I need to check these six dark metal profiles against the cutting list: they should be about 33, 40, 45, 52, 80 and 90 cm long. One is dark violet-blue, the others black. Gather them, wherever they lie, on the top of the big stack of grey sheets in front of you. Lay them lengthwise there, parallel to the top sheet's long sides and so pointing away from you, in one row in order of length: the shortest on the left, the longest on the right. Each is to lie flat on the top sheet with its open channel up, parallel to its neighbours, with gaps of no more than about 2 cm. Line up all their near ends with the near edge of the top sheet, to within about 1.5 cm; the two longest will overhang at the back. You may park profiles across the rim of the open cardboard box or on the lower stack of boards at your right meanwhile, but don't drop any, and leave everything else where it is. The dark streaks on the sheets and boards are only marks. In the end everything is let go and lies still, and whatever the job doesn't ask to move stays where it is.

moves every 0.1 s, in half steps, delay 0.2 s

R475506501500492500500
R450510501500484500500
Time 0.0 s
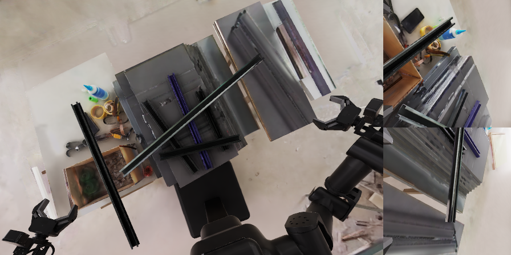C586 R626674285437559551564501577107e638682190 L378674198516558580598499481107e428678109

R412516500501472498494
R389520501501464498494e513486505
R373526502501460498491e519478512
R377532497498458495494
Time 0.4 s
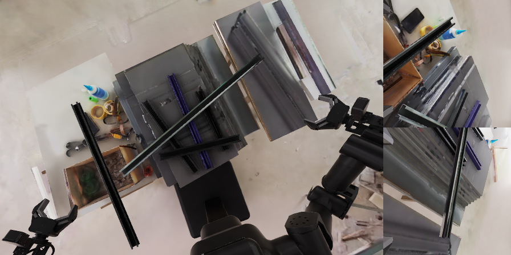C586 R613676285431559542553501585104e637682191 L378674198516558580598499481107e428678109

R371532496498458495492
R373526502499458497494
R370524503501458498491
R372524504501458498494e488474566
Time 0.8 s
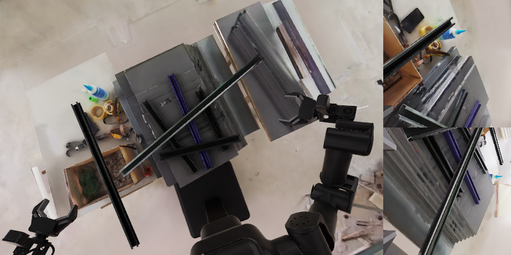C586 R588682284423560521526500597095e638679197 L378674198516558580598499481107e428678109

R370522503501458498492e480472573
R377524504500458496494
R370522503502458496492
R369522504501458498494
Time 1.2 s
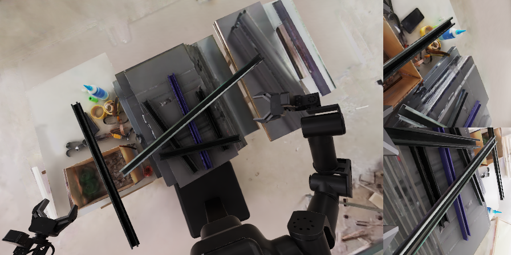C586 R563687285421561497496500600086e633676209 L378674198516558580598499481107e428678109

R368520503501458498492
R367520505501458498494e402480580
R367518505503458499492e393472575
R371518505501460498494
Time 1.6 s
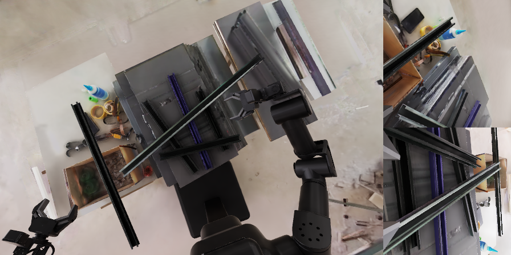C586 R537693285427563474467500594078e617674225 L378674198516558580598499481107e428678109

R369520504501460498491
R369520504501458498494
R419508503501476498500
R469494504501494498500e468472515
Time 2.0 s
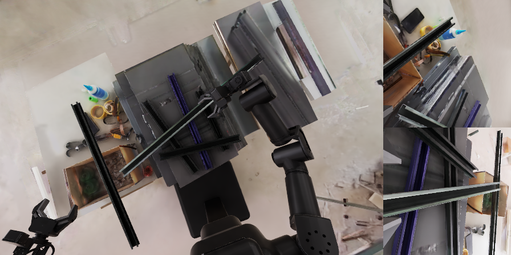C586 R512699285438563454441500581069e594669237 L378674198516558580598499481107e428678109

R501496507e506488505
R505500503
hold
hold
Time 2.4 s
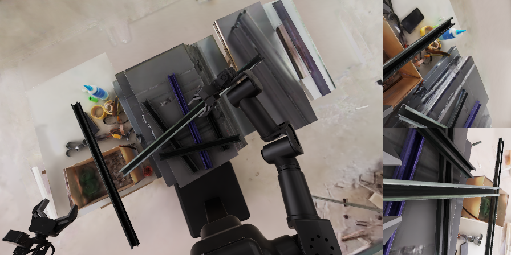C586 R505699285442564450435500576067e582663241 L378674198516558580598499481107e428678109

hold
hold
R496518495500500500489
R491536491500500500489
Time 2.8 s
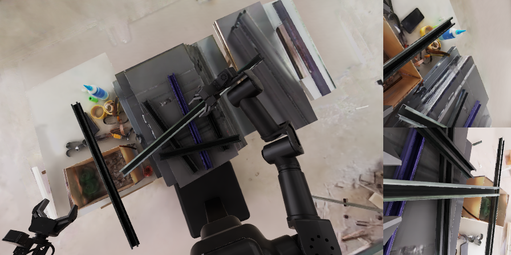C586 R505699285442564450435500576067e582663241 L378674198516558580598499481107e428678109

R491546486498500499492
R493546487
R495538493e497498501
R497532494e498492504
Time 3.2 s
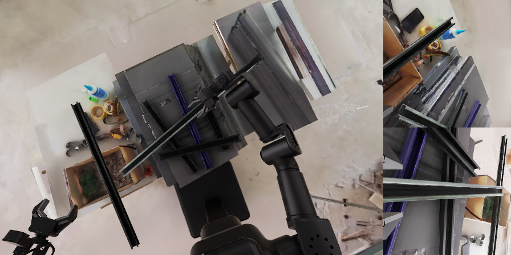C586 R503705284441564451436500577057e582665240 L378674198516558580598499481107e428678109

R503528499
R500526500
R498516499501500498466
R498506499501500498466
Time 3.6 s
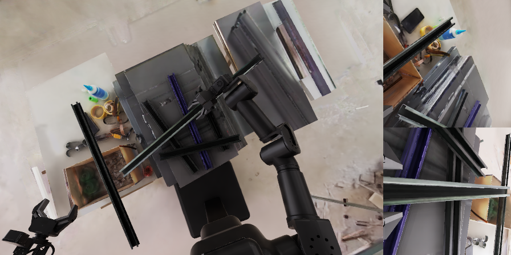C586 R503711283441564450436500577057e581665240 L378674198516558580598499481107e428678109

R498500499500500500476
R500500500500500500487
R500500500500500500487
R500500500500500500487
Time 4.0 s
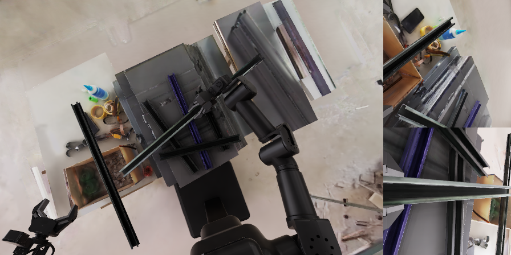C586 R502712283442564450436501577037e581665240 L378674198516558580598499481107e428679109

R502476501 L525504508500506500500
R504450502 L548508516500512500500
R532442521502518501490 L585518528501520498494
R560448540502534501490 L607524537501526498494
R589476550502542501490 L623526541501530498492e520514492
R590494549501546503490 L626526543501532498495e517510493
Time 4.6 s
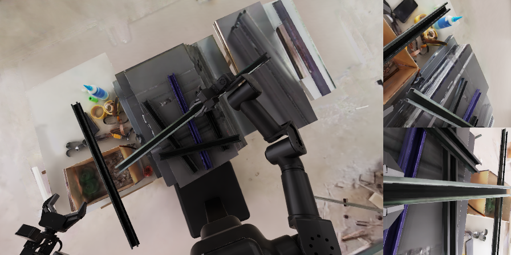C586 R506704286438565456443501582037e589665240 L389676202524557579596499471104e430681109

R594502549499546502490 L627528541498532499493
R594502549500546500490 L627526541500532500495
R593500551500548500490 L629524542501532498493
R592498548500546500490 L628524544501532498495
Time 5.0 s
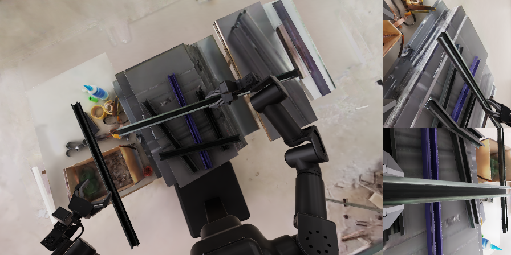C586 R524702297426564479473500596037e608667235 L414681210541557572587499451096e433683109

R592500548500546500490 L628522544503532499493
R591500550499546502490 L628522544503532499495
R593500551499546502490 L629522542501532498493
R593498551500548500490 L629520542501534498495
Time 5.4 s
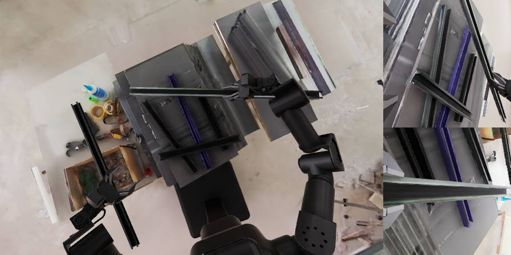C586 R542702308424564506507500600037e621667228 L440686219556556562575499434088e434686114

R591498550500548500490 L628518544503534499493
R591498550499546502490 L625520545503532499495
R591498550499546502490 L626520543503532499493
R590498551500546500490 L626518543503532499495
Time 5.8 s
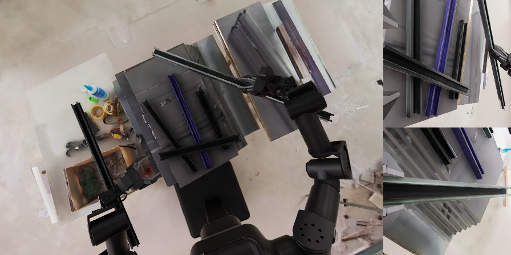C586 R561702319430565531541500591037e628668223 L465691227569555548558499419080e433688124

R590496551500546500490e491520491 L627518546503532499493
R589496550501546503490e482524495 L627518546503532499495
R588506552501548503490 L627516546503532499493
R590514551501548503490 L628516544503532499495
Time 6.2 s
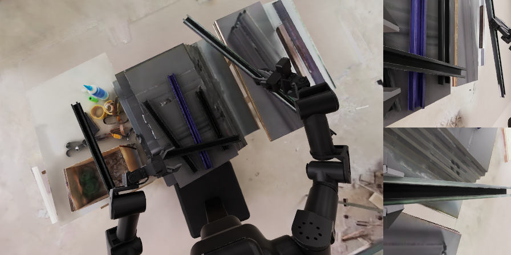C586 R580702330445565553569499572037e628670221 L490696236578554532539499408072e435690140

R562558537501534503490 L578508527503520499500
R539598525501522503490 L528498510500508500500
R515634506496510503490
R504640497
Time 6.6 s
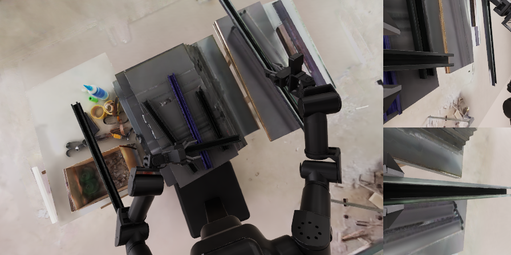C586 R596709339462563567587499550037e624675221 L509699242583553520523500403067e441691154

R497640496
R497642494
R496582495
R496522500
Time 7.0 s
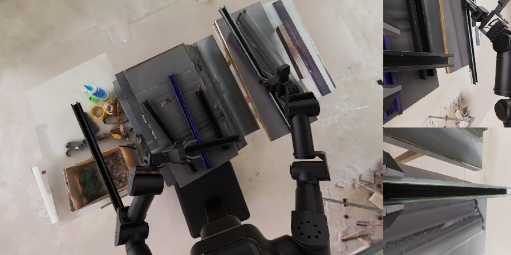C586 R597737340464564568588500548037e617680220 L509698243582553519523500403067e440691155

R498488508
R500492504
R501496503
R501496503
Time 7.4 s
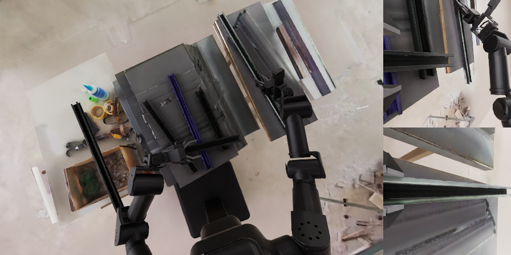C586 R597744339463565567588501547037e614681221 L509698243582553519523500403067e440691155

R501496503
R501496503
hold
hold
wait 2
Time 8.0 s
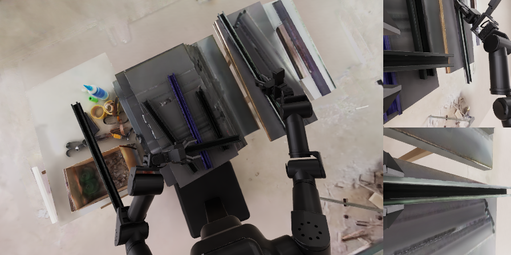C586 R597744340463564567588500548037e613681222 L509698243582553519523500403067e440691155

R500518500
R500538500
R495544497
R492536498
R493524501
R494522499
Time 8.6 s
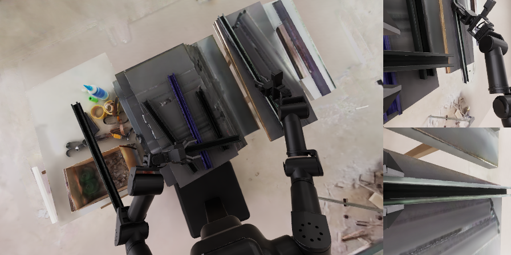C586 R597749340464564567588500547037e611680223 L509698243582553519523500403067e440691155

R494512499500498500514
R494504499500500500506
R496502500
R497506496
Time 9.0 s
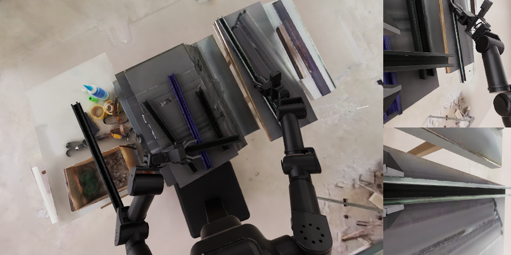C586 R597752340463564568588500548041e608679226 L509698243582553519523500403067e440691155

R497508494
R496506495
R497486496
R499466497
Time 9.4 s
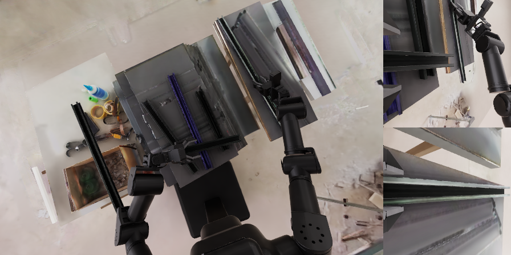C586 R597752340464564568588500548043e609679225 L509698243582553519523500403067e440691155

R504446500
R505442498
R503462499
R503486499
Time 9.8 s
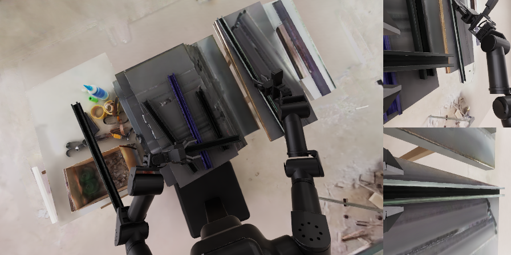C586 R596745340463564567588501547043e612680222 L509698243582553519523500403067e440691155

R502504496
hold
hold
hold
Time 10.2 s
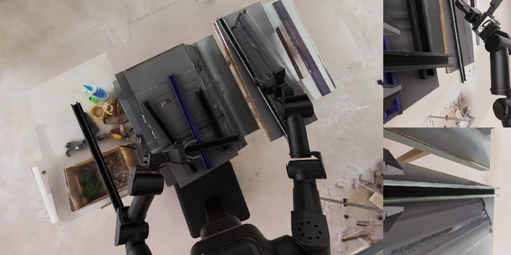C586 R596742340463564568588500548043e614681221 L509698243582553519523500403067e441691155

L506518501500500500490
L514534503500500500490
L520542501500500500492
L517540502
L512534499
L507528499
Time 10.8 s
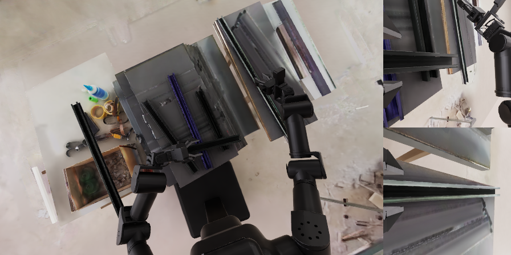C586 R596742340464564568588500547043e614681221 L512704243582553520523500403057e442693154

L504526500
L504528500
L503518499498500499467
L503508499498500499467
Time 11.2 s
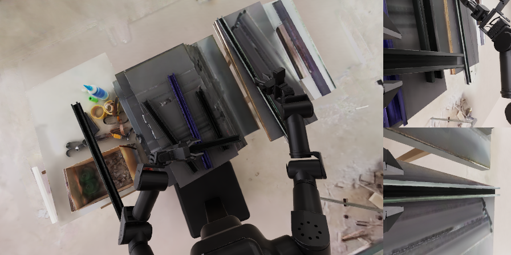C586 R597742340464564568588500547043e614681221 L513710244582553519523500403056e444694153

L503500499500500500477
L501500498500500500487
L501500498500500500487
L500500500501500498487
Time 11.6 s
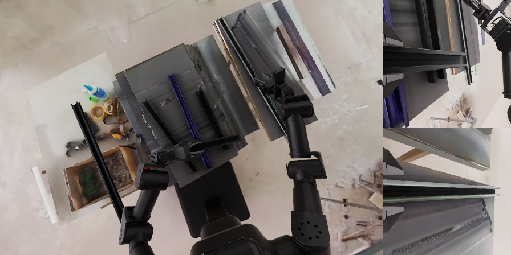C586 R597742340464564568588500547043e614681221 L513711244582553519523500403037e444694153

hold
hold
hold
hold
R500474500 L498476499
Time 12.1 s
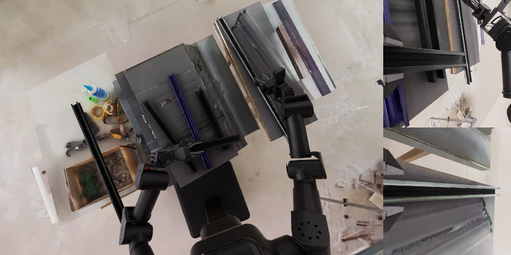C586 R597742340464564568588500547043e615681221 L513711244583553519523500403037e444694153

R500448500 L496454500500498500490
R500406504 L459442501502484501490
R501384503 L420446502504470502490
R500366504 L388470498502460501490
R499364502 L379488494500456500490
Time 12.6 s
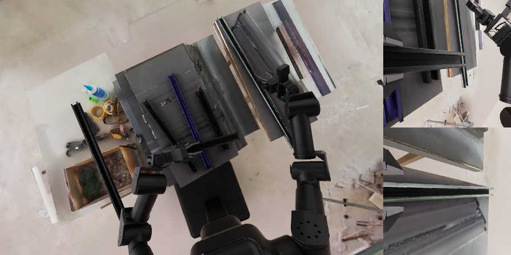C586 R596730339464565567588501547043e618679220 L508703243581553525530499405037e443693151

R466382483 L373500493500454500490
R437400465 L374500491500454500490
R402452440502500501504e460544482 L372502490500454500490
R389486431e438562472 L374500491500454500490
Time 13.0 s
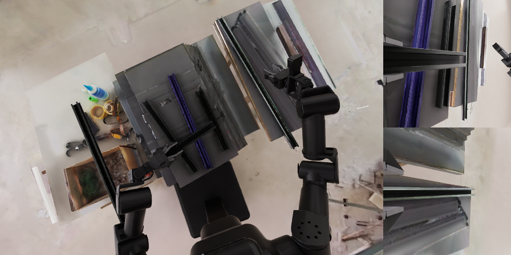C586 R593706337465565567589500547043e622677219 L484701243569553549558500419037e440694138

R379504424498502504506 L374498491500454500490
R386500425 L376496492500456500490
R383498426501502503506 L375496494500454500490
R384500424 L372496495503454499490
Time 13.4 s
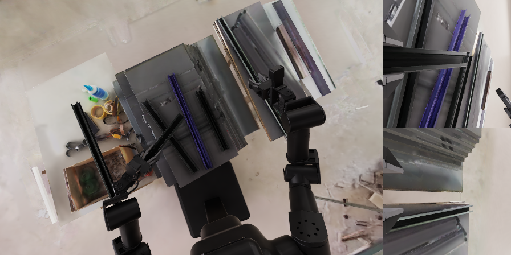C586 R575703325466565568589500545047e613686216 L461701242552553567579500439037e442695128

R382502423501502503505 L375494494503454499490
R384502424 L373498493500454500490
R380502422501500503505 L375494494500454500490
R387502423500502500500e457514473 L371490496502454501490
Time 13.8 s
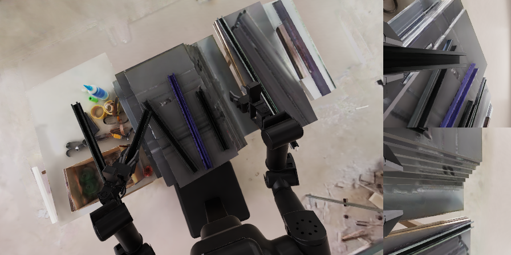C586 R554703310468565569591499542052e596695209 L435701241527553580595500468037e446697125

R388502424498502499506 L373490497503454499490
R385502422499500502505 L373490497503454499490
R381502420498500504506 L426490500502474501490
R381502420 L478488502504494502490
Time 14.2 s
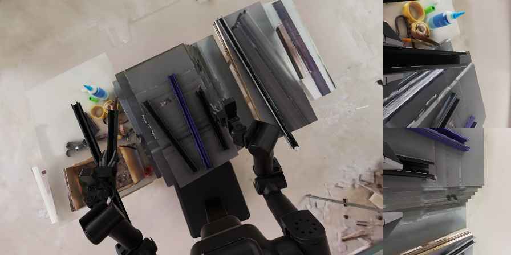C586 R529704294471564571592499540058e584699202 L406701239496554584600500504037e448698130

R385506422497500501505 L501494503
R385508422500500500500 L501496503
R426504451 L501496503
R470500480e501498507 L499496502
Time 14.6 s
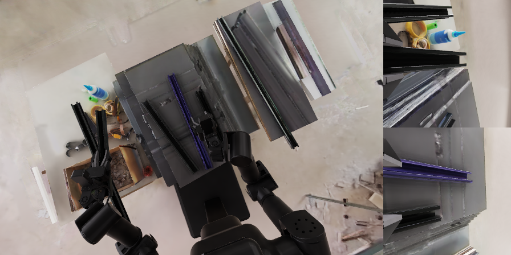C586 R506704279472564571593500537064e576700197 L400700239490553584599500511037e449698133

R498496504e506498510 L499496502
hold
hold
hold
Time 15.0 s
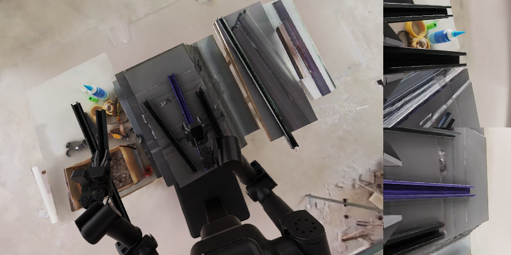C586 R500705274471564571592500538065e576700197 L400700239490553584599500511037e449698133

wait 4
R497518505500500500491
R494534512500500500491
R495544513498500499493
R494544511e538494526
R497536510e542492531
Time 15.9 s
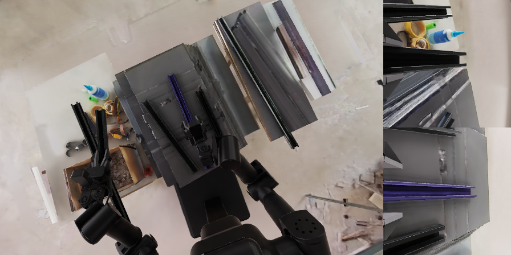C586 R499708276470564571592501538058e578699198 L400700239490553584599500511037e449698133

R503532508
R498526504
R501526503
R502518501501500498466e526492520
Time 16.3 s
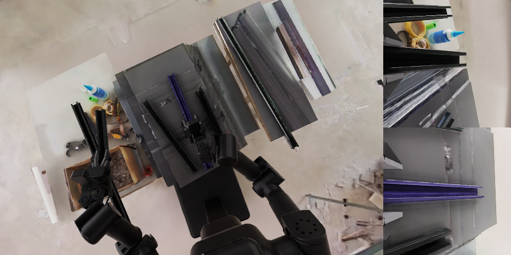C586 R498715278470564570592501538057e584698202 L400700239490553584599500511037e449698133

R503510499501502498466e527490525
R504502502501500498476
R500502500500498500488
R500500500500500500487
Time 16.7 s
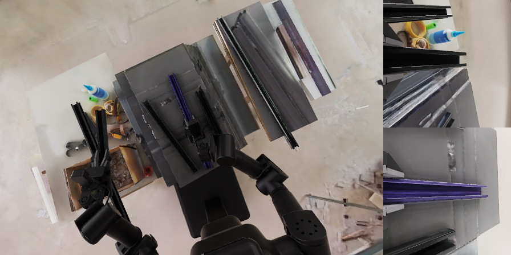C586 R498718278471564571593500538036e587697205 L400700239490553584599500511037e449698133

R500500500500500500487
R500482500
R498464499
R497446485502492501490
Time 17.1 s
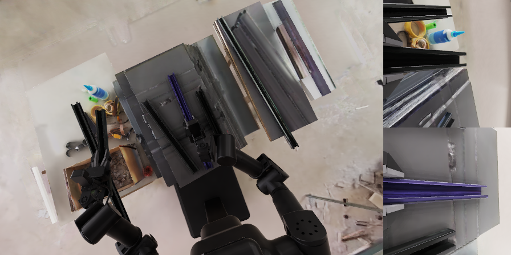C586 R498718278471564571592500538037e588697206 L400700239490553584599500511037e449698133

R497440471501484503490e517488524
R500460482501490503490e518488521
R504482502
R498496499
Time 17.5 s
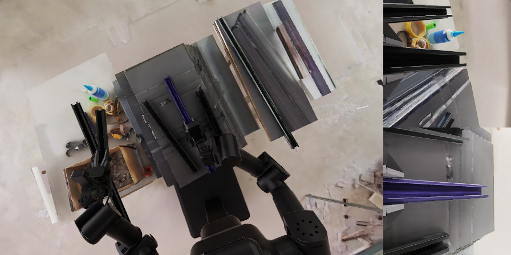C586 R498709274466565568590501544037e588696208 L400700239490553584599500511037e449698133

hold
hold
hold
hold
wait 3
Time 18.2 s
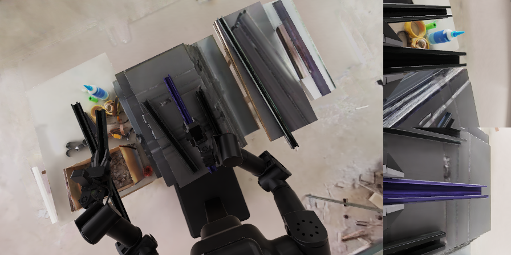C586 R498708274466564568590500544037e589696209 L400700239490553584599500511037e449698133

R500518500
R497538501
R501548498
R503544495
R504532497e516496504
R503528499e516494508
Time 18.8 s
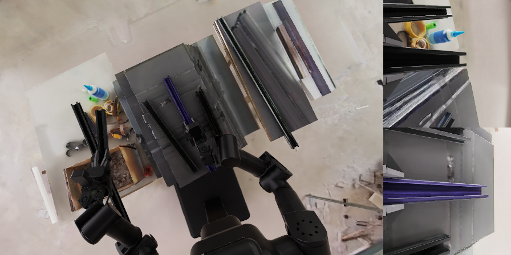C586 R497713274465564569590501545037e590696208 L400700239490553584599500511037e449698133

R502516501499500497514
R502506501501500498506
hold
hold
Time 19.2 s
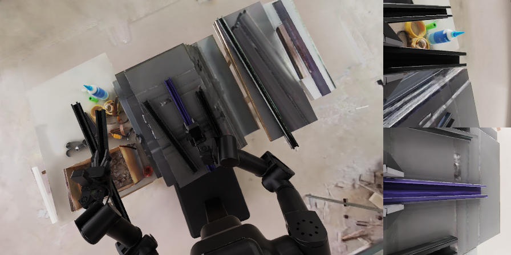C586 R497717274466564569590501544041e593695208 L400700239490553584599500511037e449698133

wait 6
R500482500
R500462500
R475438487501496503505
R456432473501492503505
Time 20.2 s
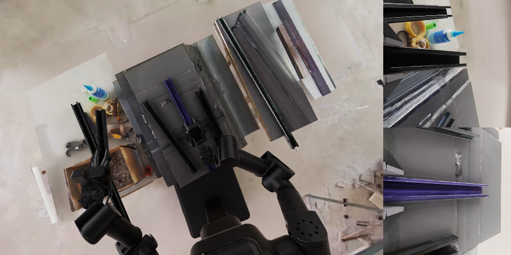C586 R498716273467565568590499544043e592695209 L400700239490553584599500511037e449698133

R429450450501484503513
R413470437501480503511
R406482424500480500517
R407484427500480500512e446486513
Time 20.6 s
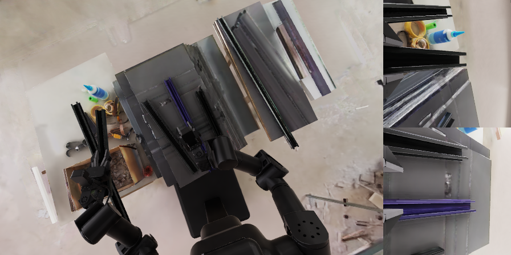C586 R489707266461564566586500551052e585694211 L400700239490553584599500511037e449698133

R443488457502488501507e471488517
R480492490
R498496504
hold
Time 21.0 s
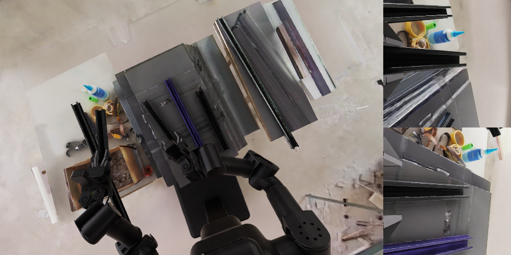C586 R475705255454564561580500560065e577693212 L400700239490553584599500511037e449698133

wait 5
R495518504499500502491
R490534511499500502491
R493546510499500497493
R495544506e512492515
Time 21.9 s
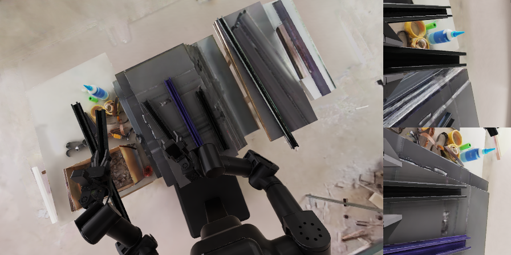C586 R474706256454563562581501559061e577693212 L400700239490553584599500511037e449698133

R498538504e516492517
R500530504
R498528504
R499528502
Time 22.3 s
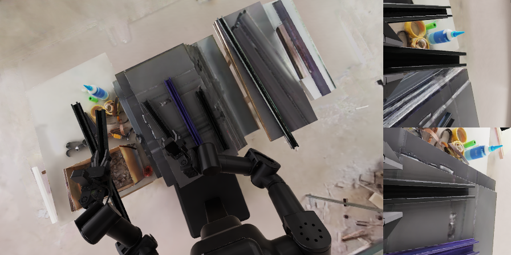C586 R472713258455564562581500559057e578692214 L400700239490553584599500511037e449698133

R502520501498500499466e511492513
R502510496498500499466e511490517
R502502501501500498476
R500500500500498500487
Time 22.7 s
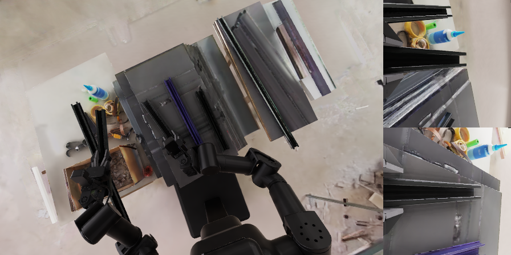C586 R472717258455564562581500559042e579692215 L400700239490553584599500511037e449698133

R500500500500500500487
R502500501500500500487
hold
R500480500
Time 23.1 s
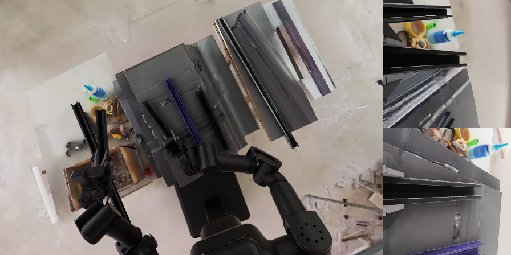C586 R472718258455564562581500559037e580691216 L400700239490553584599500511037e449698133

R500460500
R525440504501508503490
R549432505501514503490
R584468507499522502490
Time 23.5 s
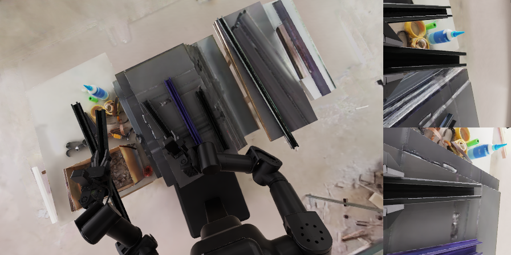C586 R474713258456565562581499558037e581691217 L400700239490553584599500511037e449698133

R604500509500528500490
R569514502498518499490
R522506498
hold
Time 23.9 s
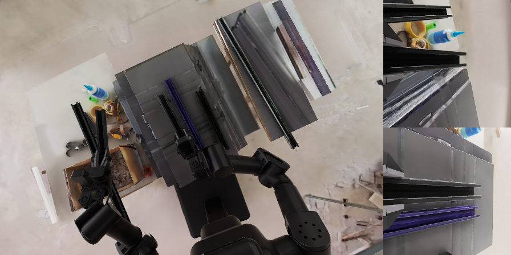C586 R489708260466565568589499546037e588692214 L400700239490553584599500511037e449698133

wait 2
R502518501
R502538501
R502546496
R502538496
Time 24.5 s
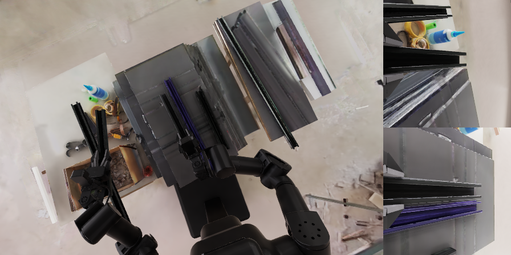C586 R490709260465564569590501544037e590693213 L400700239490553584599500511037e449698133

R501528498
R503524499
R501516498500500500514
R501508498500500500506
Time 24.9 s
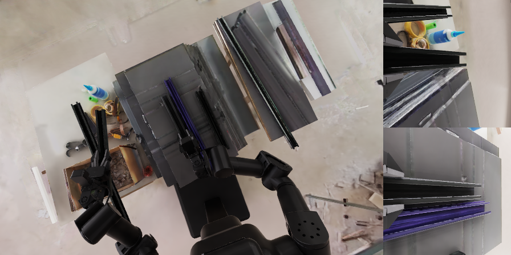C586 R490716260466564568590500544037e591694211 L400700239490553584599500511037e449698133

R501504498
R501504498
R501504498
R501504498
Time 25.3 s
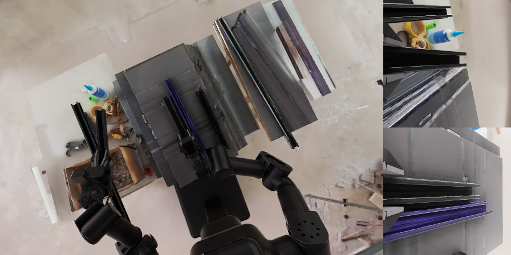C586 R491717260465564569590501544043e592694211 L400700239490553584599500511037e449698133

R501484498
R501464498
R496442503e479498505
R495432504e474498507
R495456502
R495480504
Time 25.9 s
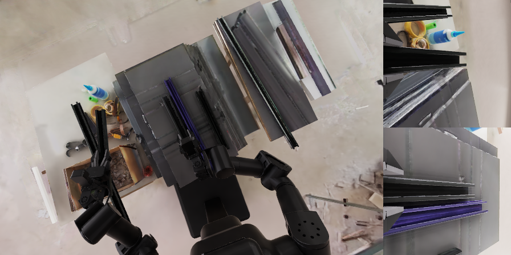C586 R491710259466565568590500545043e590694211 L400700239490553584599500511037e449698133

R497496501
R497496501
R497496501
R497496501
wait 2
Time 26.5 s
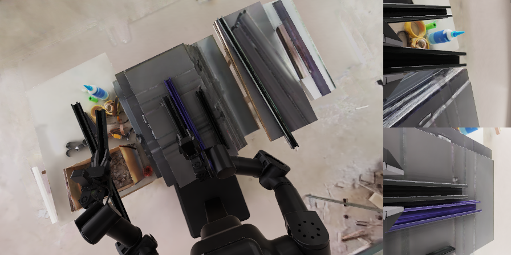C586 R491707260466565568590500544043e589694212 L400700239490553584599500511037e449698133

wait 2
R520498508502502501500 L526502502500496500490
R541498517504502500500 L549506505500494500490
R575500530506502501509 L593512512499492497490
R594500535509502505509 L613514513499488497490
R612498545512504504514e609488473 L635514518502490496490
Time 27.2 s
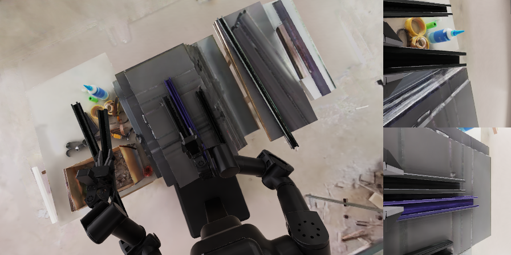C586 R496706262465563570590500544044e594693212 L406700240486553584599501516037e454700134

R616500542510504503510e608482466 L638516517501488498490
R620502542510506503513 L643516515499488497490
R620502542510506503509 L646514517500490496490e570504482
R574504523504502500506 L642516517502490496490e538500470
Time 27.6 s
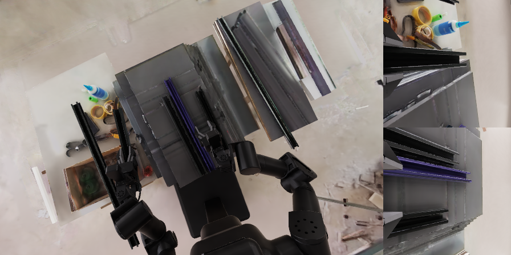C586 R516704271464556575590501543058e614690208 L429703243477553582596502526037e471704135

R530506507 L637518510500486500490
R502502496 L646520510499486497490
L649520512497488496490
L648520514497488496490
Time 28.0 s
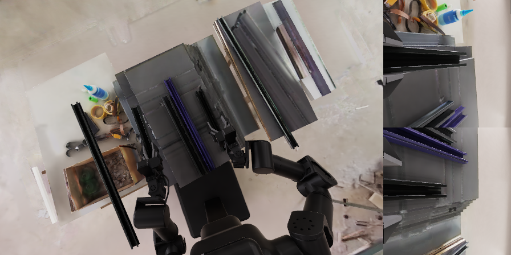C586 R528704275465553577591500542065e626685205 L454704246469552580593501536037e481705132

L643518515499490497490
L588510512
L537504506
hold
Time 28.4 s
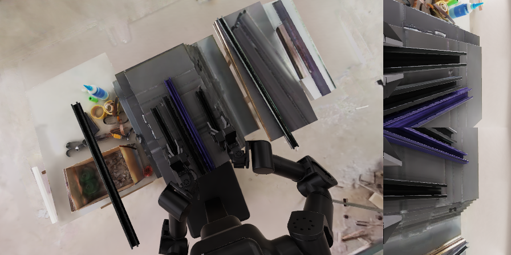C586 R528704275464553577591500542065e627685205 L480708248462553576589500545037e484705133

hold
hold
L502518501
L504536502
L505542498
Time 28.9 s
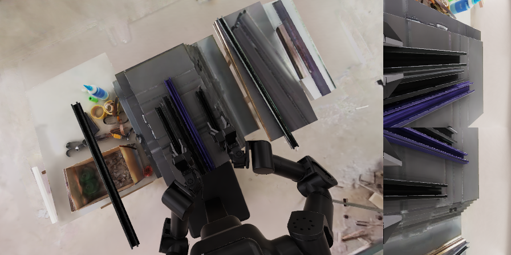C586 R528704275464553577591500542065e627684205 L483708249463553576590499544037e484705133

L504536497e454500494
L502528496e445500501
L496522500
L500510500501500503514
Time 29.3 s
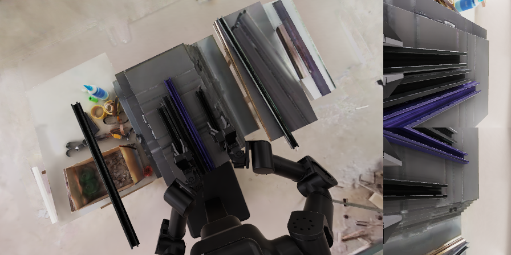C586 R528704275465553577591500542065e627684205 L483715249463554576589499545037e480705131

L502504501500500500506e489500503
Le489500503
hold
hold
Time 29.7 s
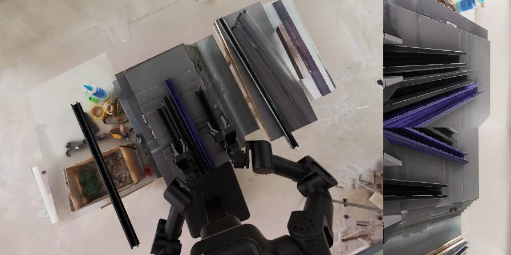C586 R528704275465553577591500542065e627684205 L483717249462553576589499545044e475705131

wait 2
L501482498
L501462498
L498442504
L498436504e488500536
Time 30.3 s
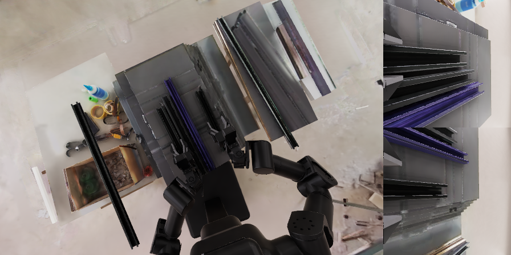C586 R528704275465553577591500542065e627684205 L483715249463554576590500544043e475705132

L498456504e482498527
L495480506
hold
hold
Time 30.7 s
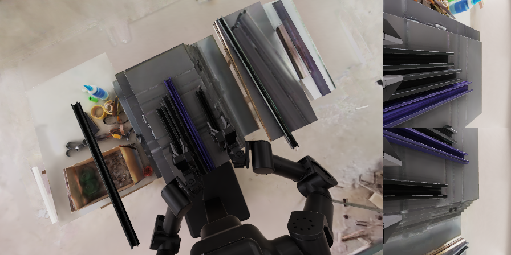C586 R528704275465553577591500542065e627684205 L483706249463553576589499545043e474705137

hold
R496518507500500500491
R492534512500500500491
R492544512500502500493
R491542509
R493536505
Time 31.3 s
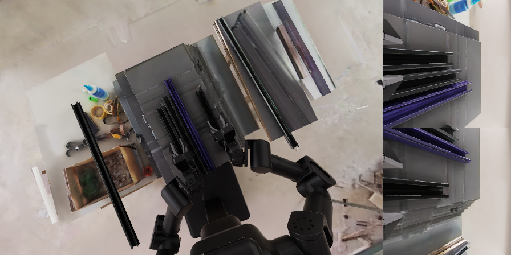C586 R527708277465553577591500542058e626685204 L483706249462553576589499545043e474705137

R495530504
R496528503
R496528503
R497520501498498499466
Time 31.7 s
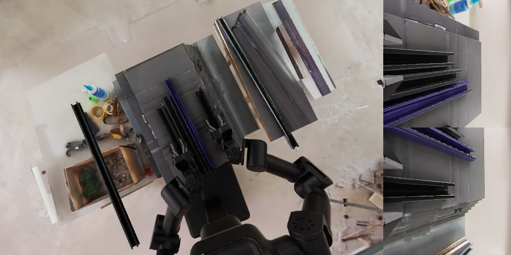C586 R527714278465552578591500541057e624687203 L483706249462553576590500545043e474705137

R498510499498500499466
R500502500500500500476
R500502500500500500487
R500502500500500500487
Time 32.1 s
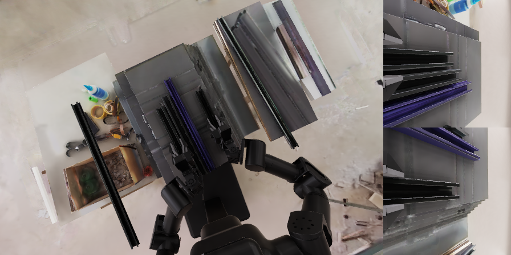C586 R526717278465553577591500541037e624687203 L483706249462553576590500545043e474705137

R500502500500500500487
R500480500 L480500487
R500456500 L462500474
R484426492 L433500452499500502504
R470406484 L416502436e427482424
R433434456 L398502427499500502507e418470406
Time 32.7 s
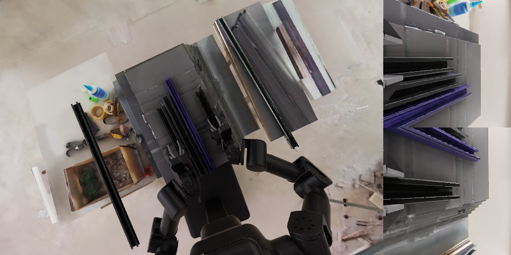C586 R526713277466555576591500541037e623687204 L478706246463553576590499544043e470704132

R409470437503496504490 L393502424499500502505
R395500416499494502490e406552472 L392502422499498502507
R397502420e401550460 L393504420498498504505
R397506415498496504490 L394504418498500504507
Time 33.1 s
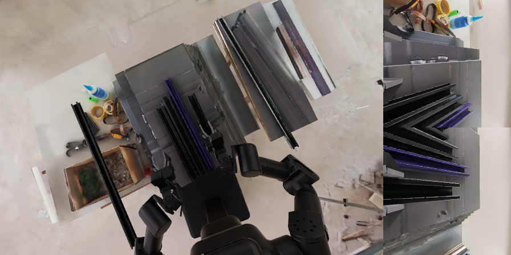C586 R514704268466554577591499541037e612692205 L460705233465553577591498542050e456698115

R398510414498494504490 L395504416496500503505
R401508417 L393506415496498503506
R401506417e408520452 L393508415
R400504419e409514450 L394514413495498502506
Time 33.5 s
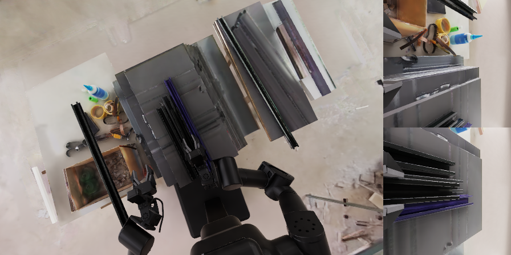C586 R495706252464553577590499543037e594700198 L440704218465552578591498541058e447683093

R400510414497496501490 L392518413495498502500
R439504448 L391524414
R477498479 L394530413
R500496504 L397536417
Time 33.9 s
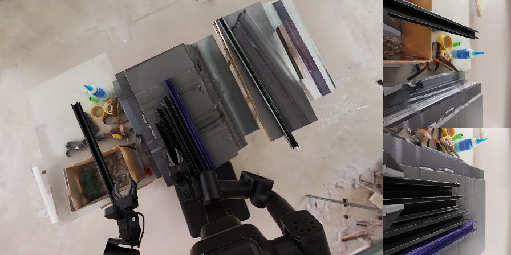C586 R476708236463554576590500544037e578702190 L420705203466552579592499540064e449667077

R498496504 L396540419
R499496502 L436526449
R499494502 L476510476e511502497
R499494502
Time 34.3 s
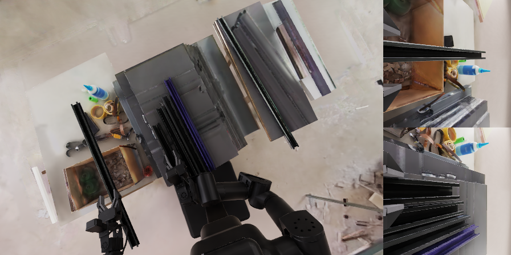C586 R475708235462554575589500545037e576702189 L403711190466552578591499540064e454660071

R499496502
hold
hold
hold
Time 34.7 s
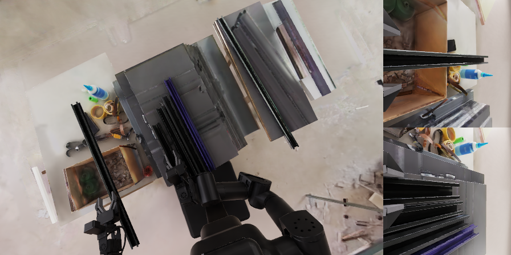C586 R475708235462553576590500545037e577702190 L400712187465553577591500542064e455660071

hold
R500518500
R499536502
R503546499
R504542497
R502532496
R504530497
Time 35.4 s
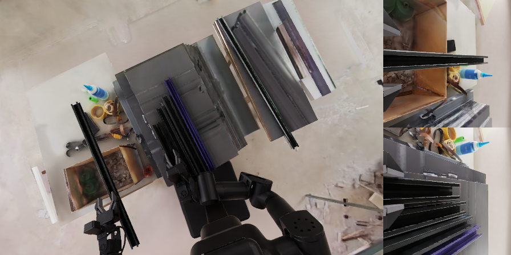C586 R475713236462553576590501544037e578702189 L400712187465553577591500542064e456660071

R504518497501500498514
R504512497499500497506
R502508496
R502508496
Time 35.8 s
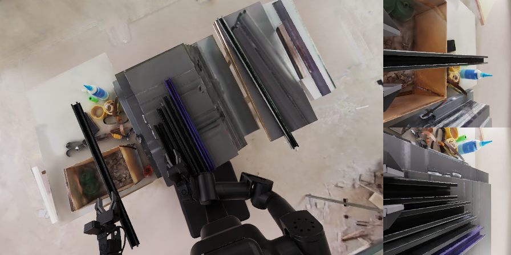C586 R475716236462552576590500544041e579702189 L400712187465553577591500542064e456660071

R502508496
R502508496
R502488496
R501466498
R497442501
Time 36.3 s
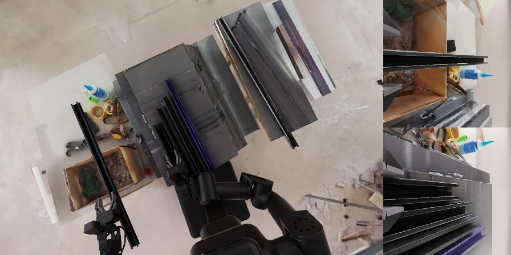C586 R475716236462553576590500545043e579702189 L400712187465553577591500542064e456660071

R498434504
R498456504
R498482504
hold
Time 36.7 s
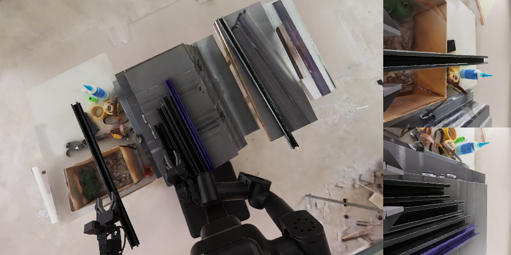C586 R475708235463554575590499545043e576702189 L400712187465553577591500542064e456660071

hold
L496518507500500500492
L494534515500500500492
L495540518500500500494
L496538516
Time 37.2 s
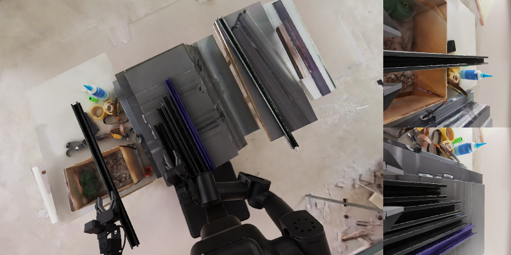C586 R475706235462553576590500544043e575702190 L399714188464553577591500542060e455662071

L498534512
L498528508
L497524505
L500526504
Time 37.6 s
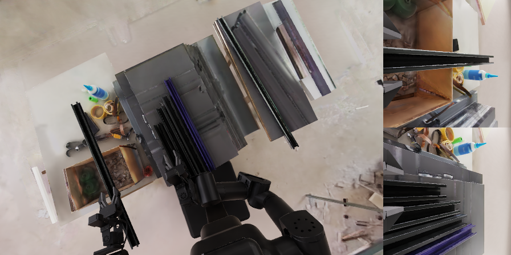C586 R475706236462553576590500545043e575702190 L398721191464553577591500542057e453665074

L501518503499500497467
L501508503499500497467
L499502502500500500476
L500502500500500500487
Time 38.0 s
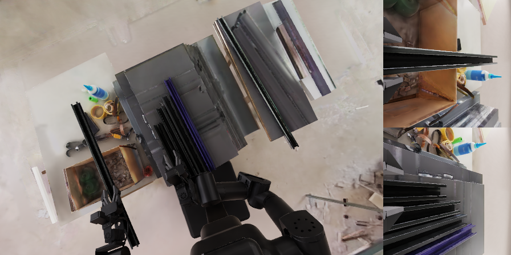C586 R475706236462553576590500545043e576702190 L398725191464553577591500542042e453667075

L500502500500500500487
L500502500500500500487
R521500516 L500476500
R542500531 L501450498
R576500557498500499500 L499412502
R595502569 L499390502
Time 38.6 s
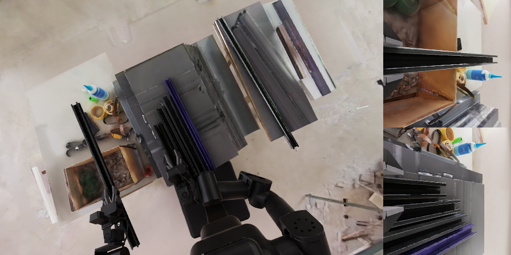C586 R477706237462553576589500545043e578702191 L398723191465554577591499542037e452666075

R611500585497502496506 L527404530
R614500584496502495506 L556430558
R616498589497502496507e588484509 L586466585e470550545
R615500587e586480504 L594484596e467566564
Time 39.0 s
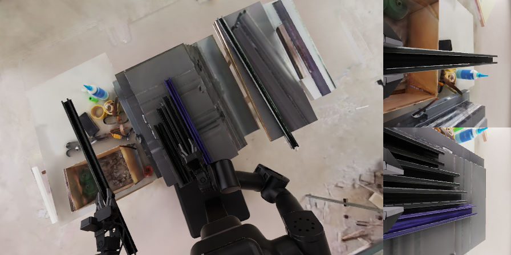C586 R495706251461556573589501546045e594700196 L402706194464554576590500543037e450663075

R617502583496502498505 L603494601
R619502584 L602492603
R620500587497504496505 L604494603
R619500584496502495500 L603494605
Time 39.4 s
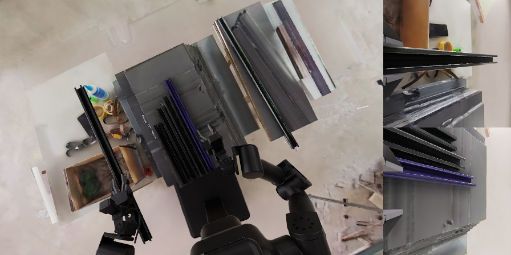C586 R517705267461558571588501547051e612695200 L420705211463554575590501544037e444675087

R618502586498502495505 L601494604504502500490
R621502588498504495500e562454503 L602492603
R619504584496502495506e554456501 L604490603
R620504585496502495500 L604490603
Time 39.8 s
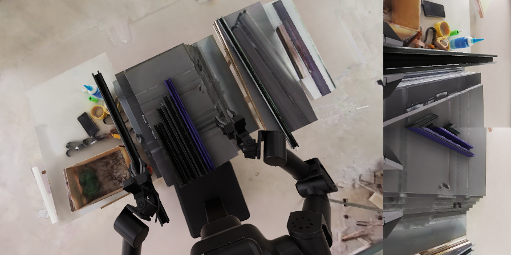C586 R539705284461560570588501548056e628684203 L439706229462554575590502544037e442689109

R622508586497504496505 L604492603e572548625
R620512585497504496500 L603494601e576534618
R616532580496502495500 L604494599504500497490
R614546579 L602496598
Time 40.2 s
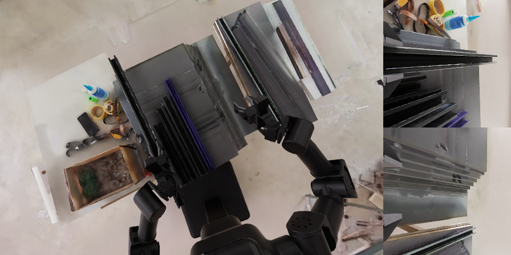C586 R561705301461562568587501548062e638675204 L458707249463554576590501544037e453700133

R605566572e503490506 L605496597
R597582566e490504511 L603496596
R583598557 L603494596e548474604
R580604555 L601494595e524460609
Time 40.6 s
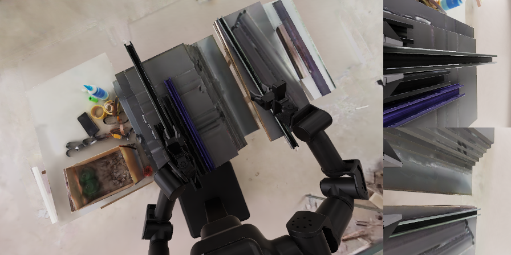C586 R581712315462563568587500548063e642669205 L475708265462553576590501544037e466702151

R574608552 L599494596502500501490
R574606552 L598492598
R542564531 L557488563
R512522511 L510484528504502509490
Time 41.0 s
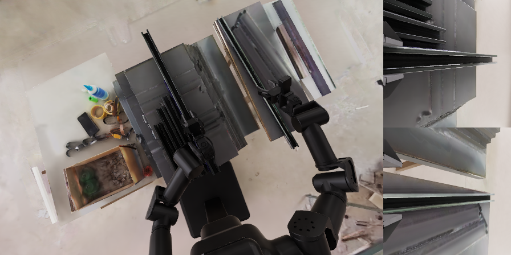C586 R597732326463563568588500548063e636672209 L496710283463555575589499545037e472695172

R498498504 L495490504
hold
R501504498
R501504498
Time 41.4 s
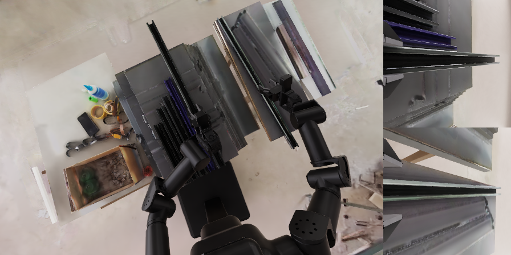C586 R602739330463564568588500547063e632674213 L503708291463553576590500544037e470687183

R501504498
R500504500
hold
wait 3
L503520499
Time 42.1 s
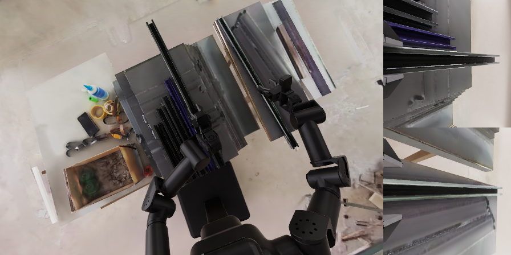C586 R602740330463564567588500548063e632674213 L503708291463553576590500544037e470687183

L505538496
L505546494
L505540496e497498501
L503530499e493494505
L500522500
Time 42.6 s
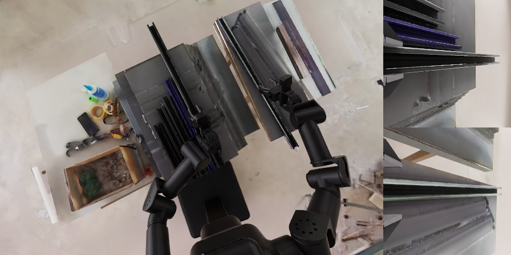C586 R602740330463564568588500548063e632674213 L504714290462553576590500544037e470688182

L500512500500498500514
L500506500498498499506
L501506498
L501506498
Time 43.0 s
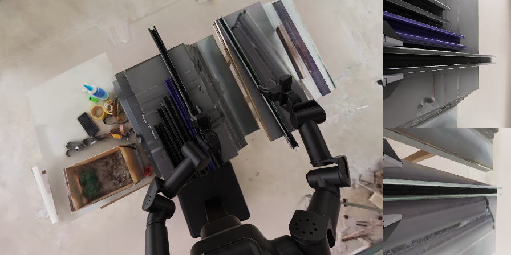C586 R602740330463564568588500548063e632674213 L504717291462552576589500545042e470688182

L501504498
L501504498
L501504498
L501484498
L501464498
L499442502
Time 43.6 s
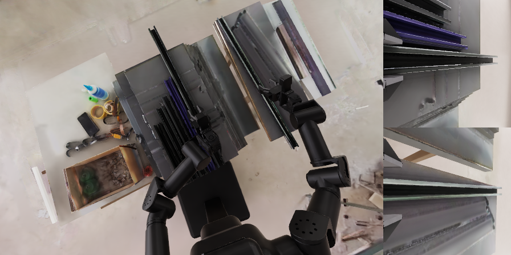C586 R602740330463564568588500548063e632674213 L504717290462553576589500545043e470687183

L496436503
L497458505e485484515
L498484504e488490510
L497498501
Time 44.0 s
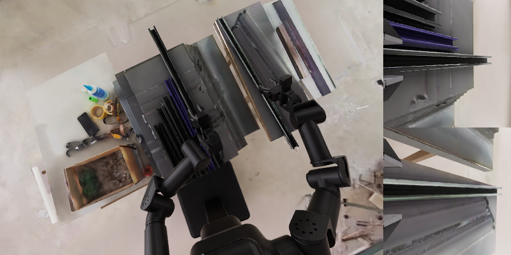C586 R602740330463564568588500548063e632674213 L504708290462554575589500545043e469686184

hold
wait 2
R495518504498500499493
R493536510498500499493
R488542510500500500495
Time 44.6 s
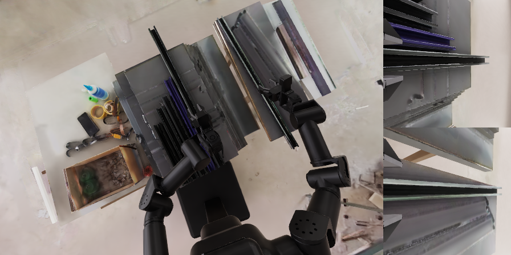C586 R602740330463564567588500548062e631675214 L504707290462553576589500545043e468685185

R492538512
R494532508
R496526507
R497524505
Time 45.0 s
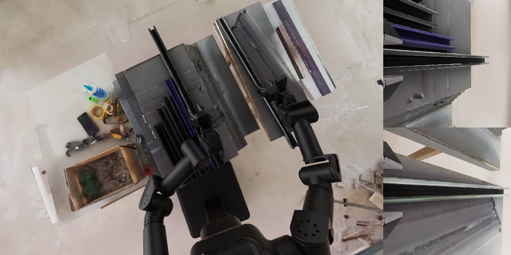C586 R601748332464564567588500548057e625677217 L504707290462553576589500545043e468685185

R498524504
R497514501500500500466
R499504502500500500466
R501500503500500500476
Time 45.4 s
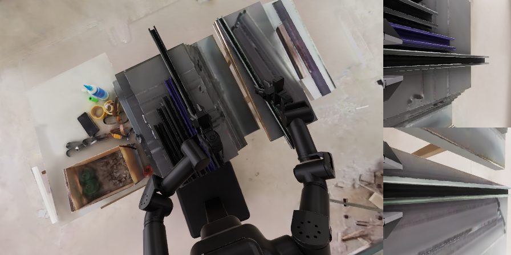C586 R600753333463564567588500548052e621678219 L504707290462553576589500545043e467685185

R500500500500500500487
R500500500500500500487
R500500500500500500487
hold
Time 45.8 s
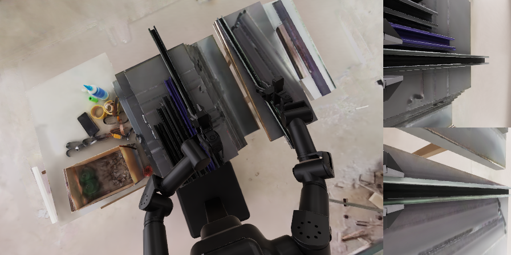C586 R600753333463564567588500548037e621678219 L504707290462553576589500545043e467685185

R500472500 L476496490
R500446500 L453494478
R488406501 L416494461
R474384498 L396494448
R452368498 L376494443497500501506
R444368496 L373492441496500500506
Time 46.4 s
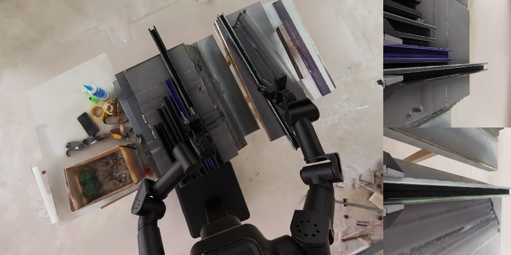C586 R598741333464565567588500547037e627675217 L493705285463553576590499544043e457686180

R433370495e504490505 L371490440497498501507e419502417
R432370496e488498514 L374488439e429500411
R404388498 L377494437496498498505
R383410496 L373492436
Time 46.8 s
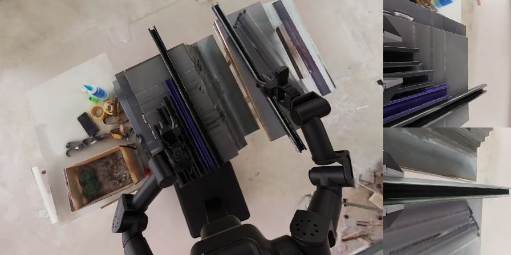C586 R589720331465566566588500547037e632671216 L472702275463554575590500544049e441686168

R362454487503500504490 L370490437497498501506
R355480488 L372492438
R349500483 L372490438497498501506e442448403
R351500484 L373490436e450440402
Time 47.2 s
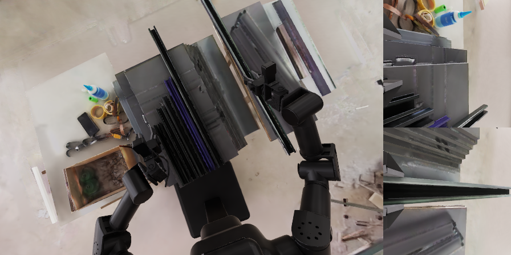C586 R565705329466565568589499546037e621675221 L445700261464557574590499544056e424679148

R355500484501500503490e390532513 L372492434497498501505
R355504484e385526508 L372494434
R352504482 L372494434495498502505
R355502484501500503490 L372496434492498503500
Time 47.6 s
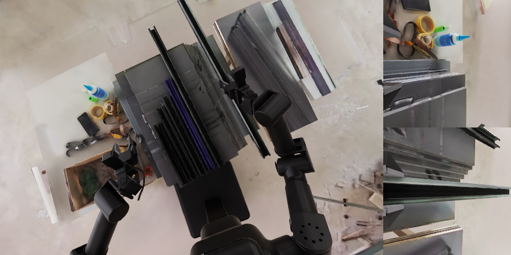C586 R537707326466565568589499545037e601682225 L421697250465557574590498544062e413664130

R355502484 L418500458494498503500e483418459
R354504481 L471508478495500504500e498478486
R412500488 L502512492
R468496497 L501504498
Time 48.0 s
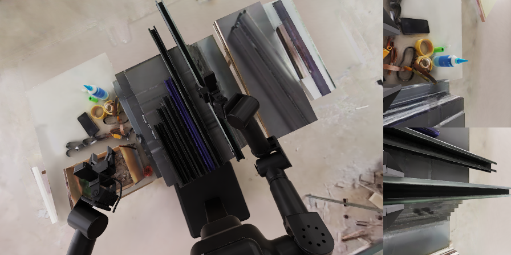C586 R509709322466565568589500545037e581683225 L402695241464558573589500545066e407645118

R503496506
R503496506
R503494504
R503494504
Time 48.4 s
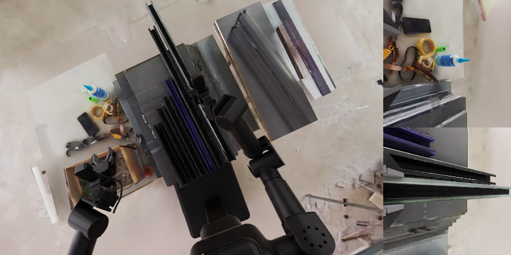C586 R501709321465565568589500546037e575682226 L402696240464559573590500544066e407646118

R501496503
hold
hold
hold
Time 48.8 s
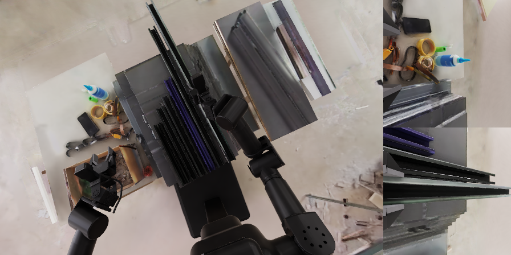C586 R502709321465565568589500545037e575682226 L402696240464559573590500544066e407646118

hold
R501518498
R502536496
R502550492
R500546491
R500534496e518498505
R500528496e520496508
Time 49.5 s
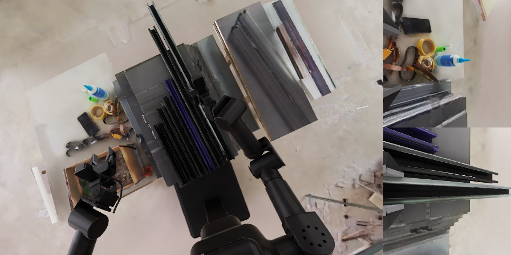C586 R502713321465564569589500545037e576683225 L402696240464559573590500544066e407646118

R505518498499502497514
R499506497500502500506
R496504495
R497506494
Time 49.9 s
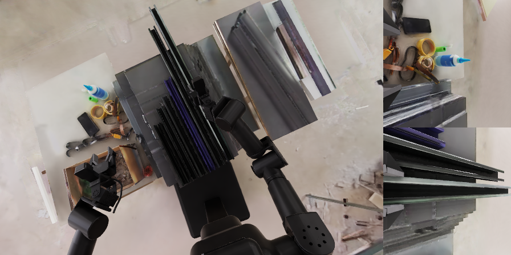C586 R502717321466564569590500544041e578683225 L402696240464559573590500544066e407646118

R497508494
R497508494
R498506495
R499504497
hold
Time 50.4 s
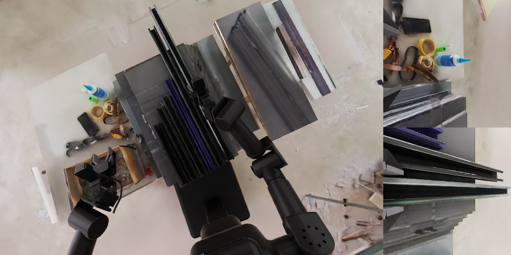C586 R502717321466564569590500544043e578684225 L402696240464559573590500544066e407646118

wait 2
R500478500
R500456500
R529430504
R560426502
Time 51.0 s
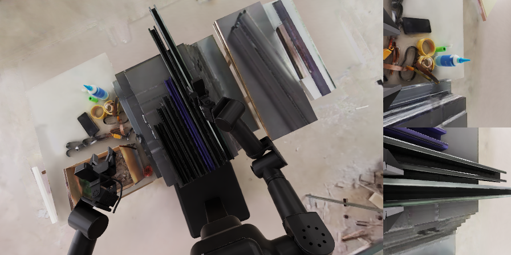C586 R502716320466565568590500544043e579683225 L402696240464559573590500544066e407646118

R601444505506502501508e583504500
R619466501506500501508e600508489
R635480500505502498511
R628478496504502502507
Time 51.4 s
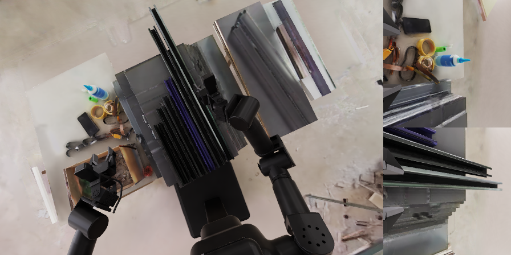C586 R515704320464563569589501545046e588683226 L402696240464559573590500544066e407646118

R626476496505502503510
R628476496506502501507
R629478495504502500510
R631478496504502500507
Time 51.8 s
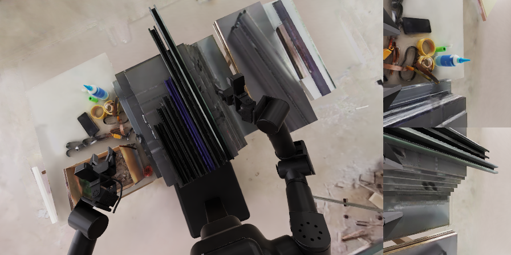C586 R536700319464561570589501545056e605684222 L402696240464559573590500544066e407646118

R581486499503502499505
R531496500
hold
hold
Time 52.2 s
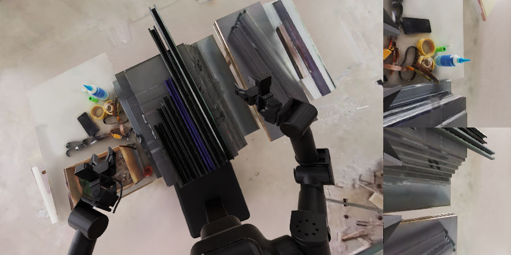C586 R559696318464559572590500544065e622681215 L402696240464559573590500544066e407646118

hold
hold
hold
hold
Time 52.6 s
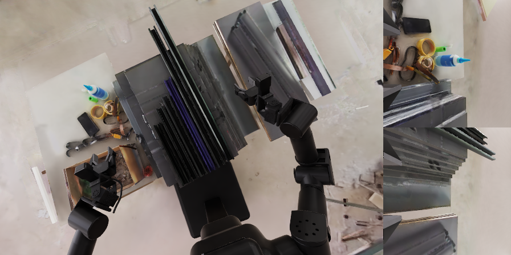C586 R558696318464559572590500544066e622681215 L402696240464559573590500544066e407646118

hold
hold
hold
hold
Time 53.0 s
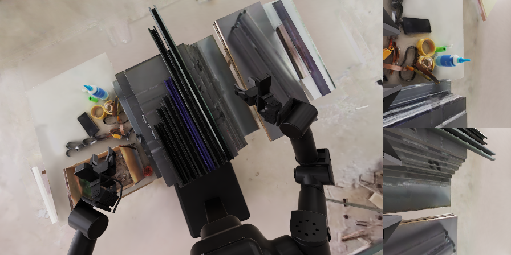C586 R558696318464559572590500544066e622681215 L402696240464559573590500544066e407646118

hold
hold
hold
hold
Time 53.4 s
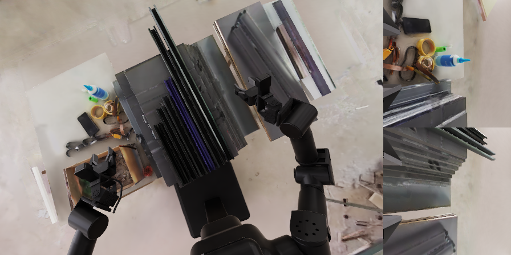C586 R558696318464559572590500545066e622681215 L402696240464559573590500544066e407646118

done
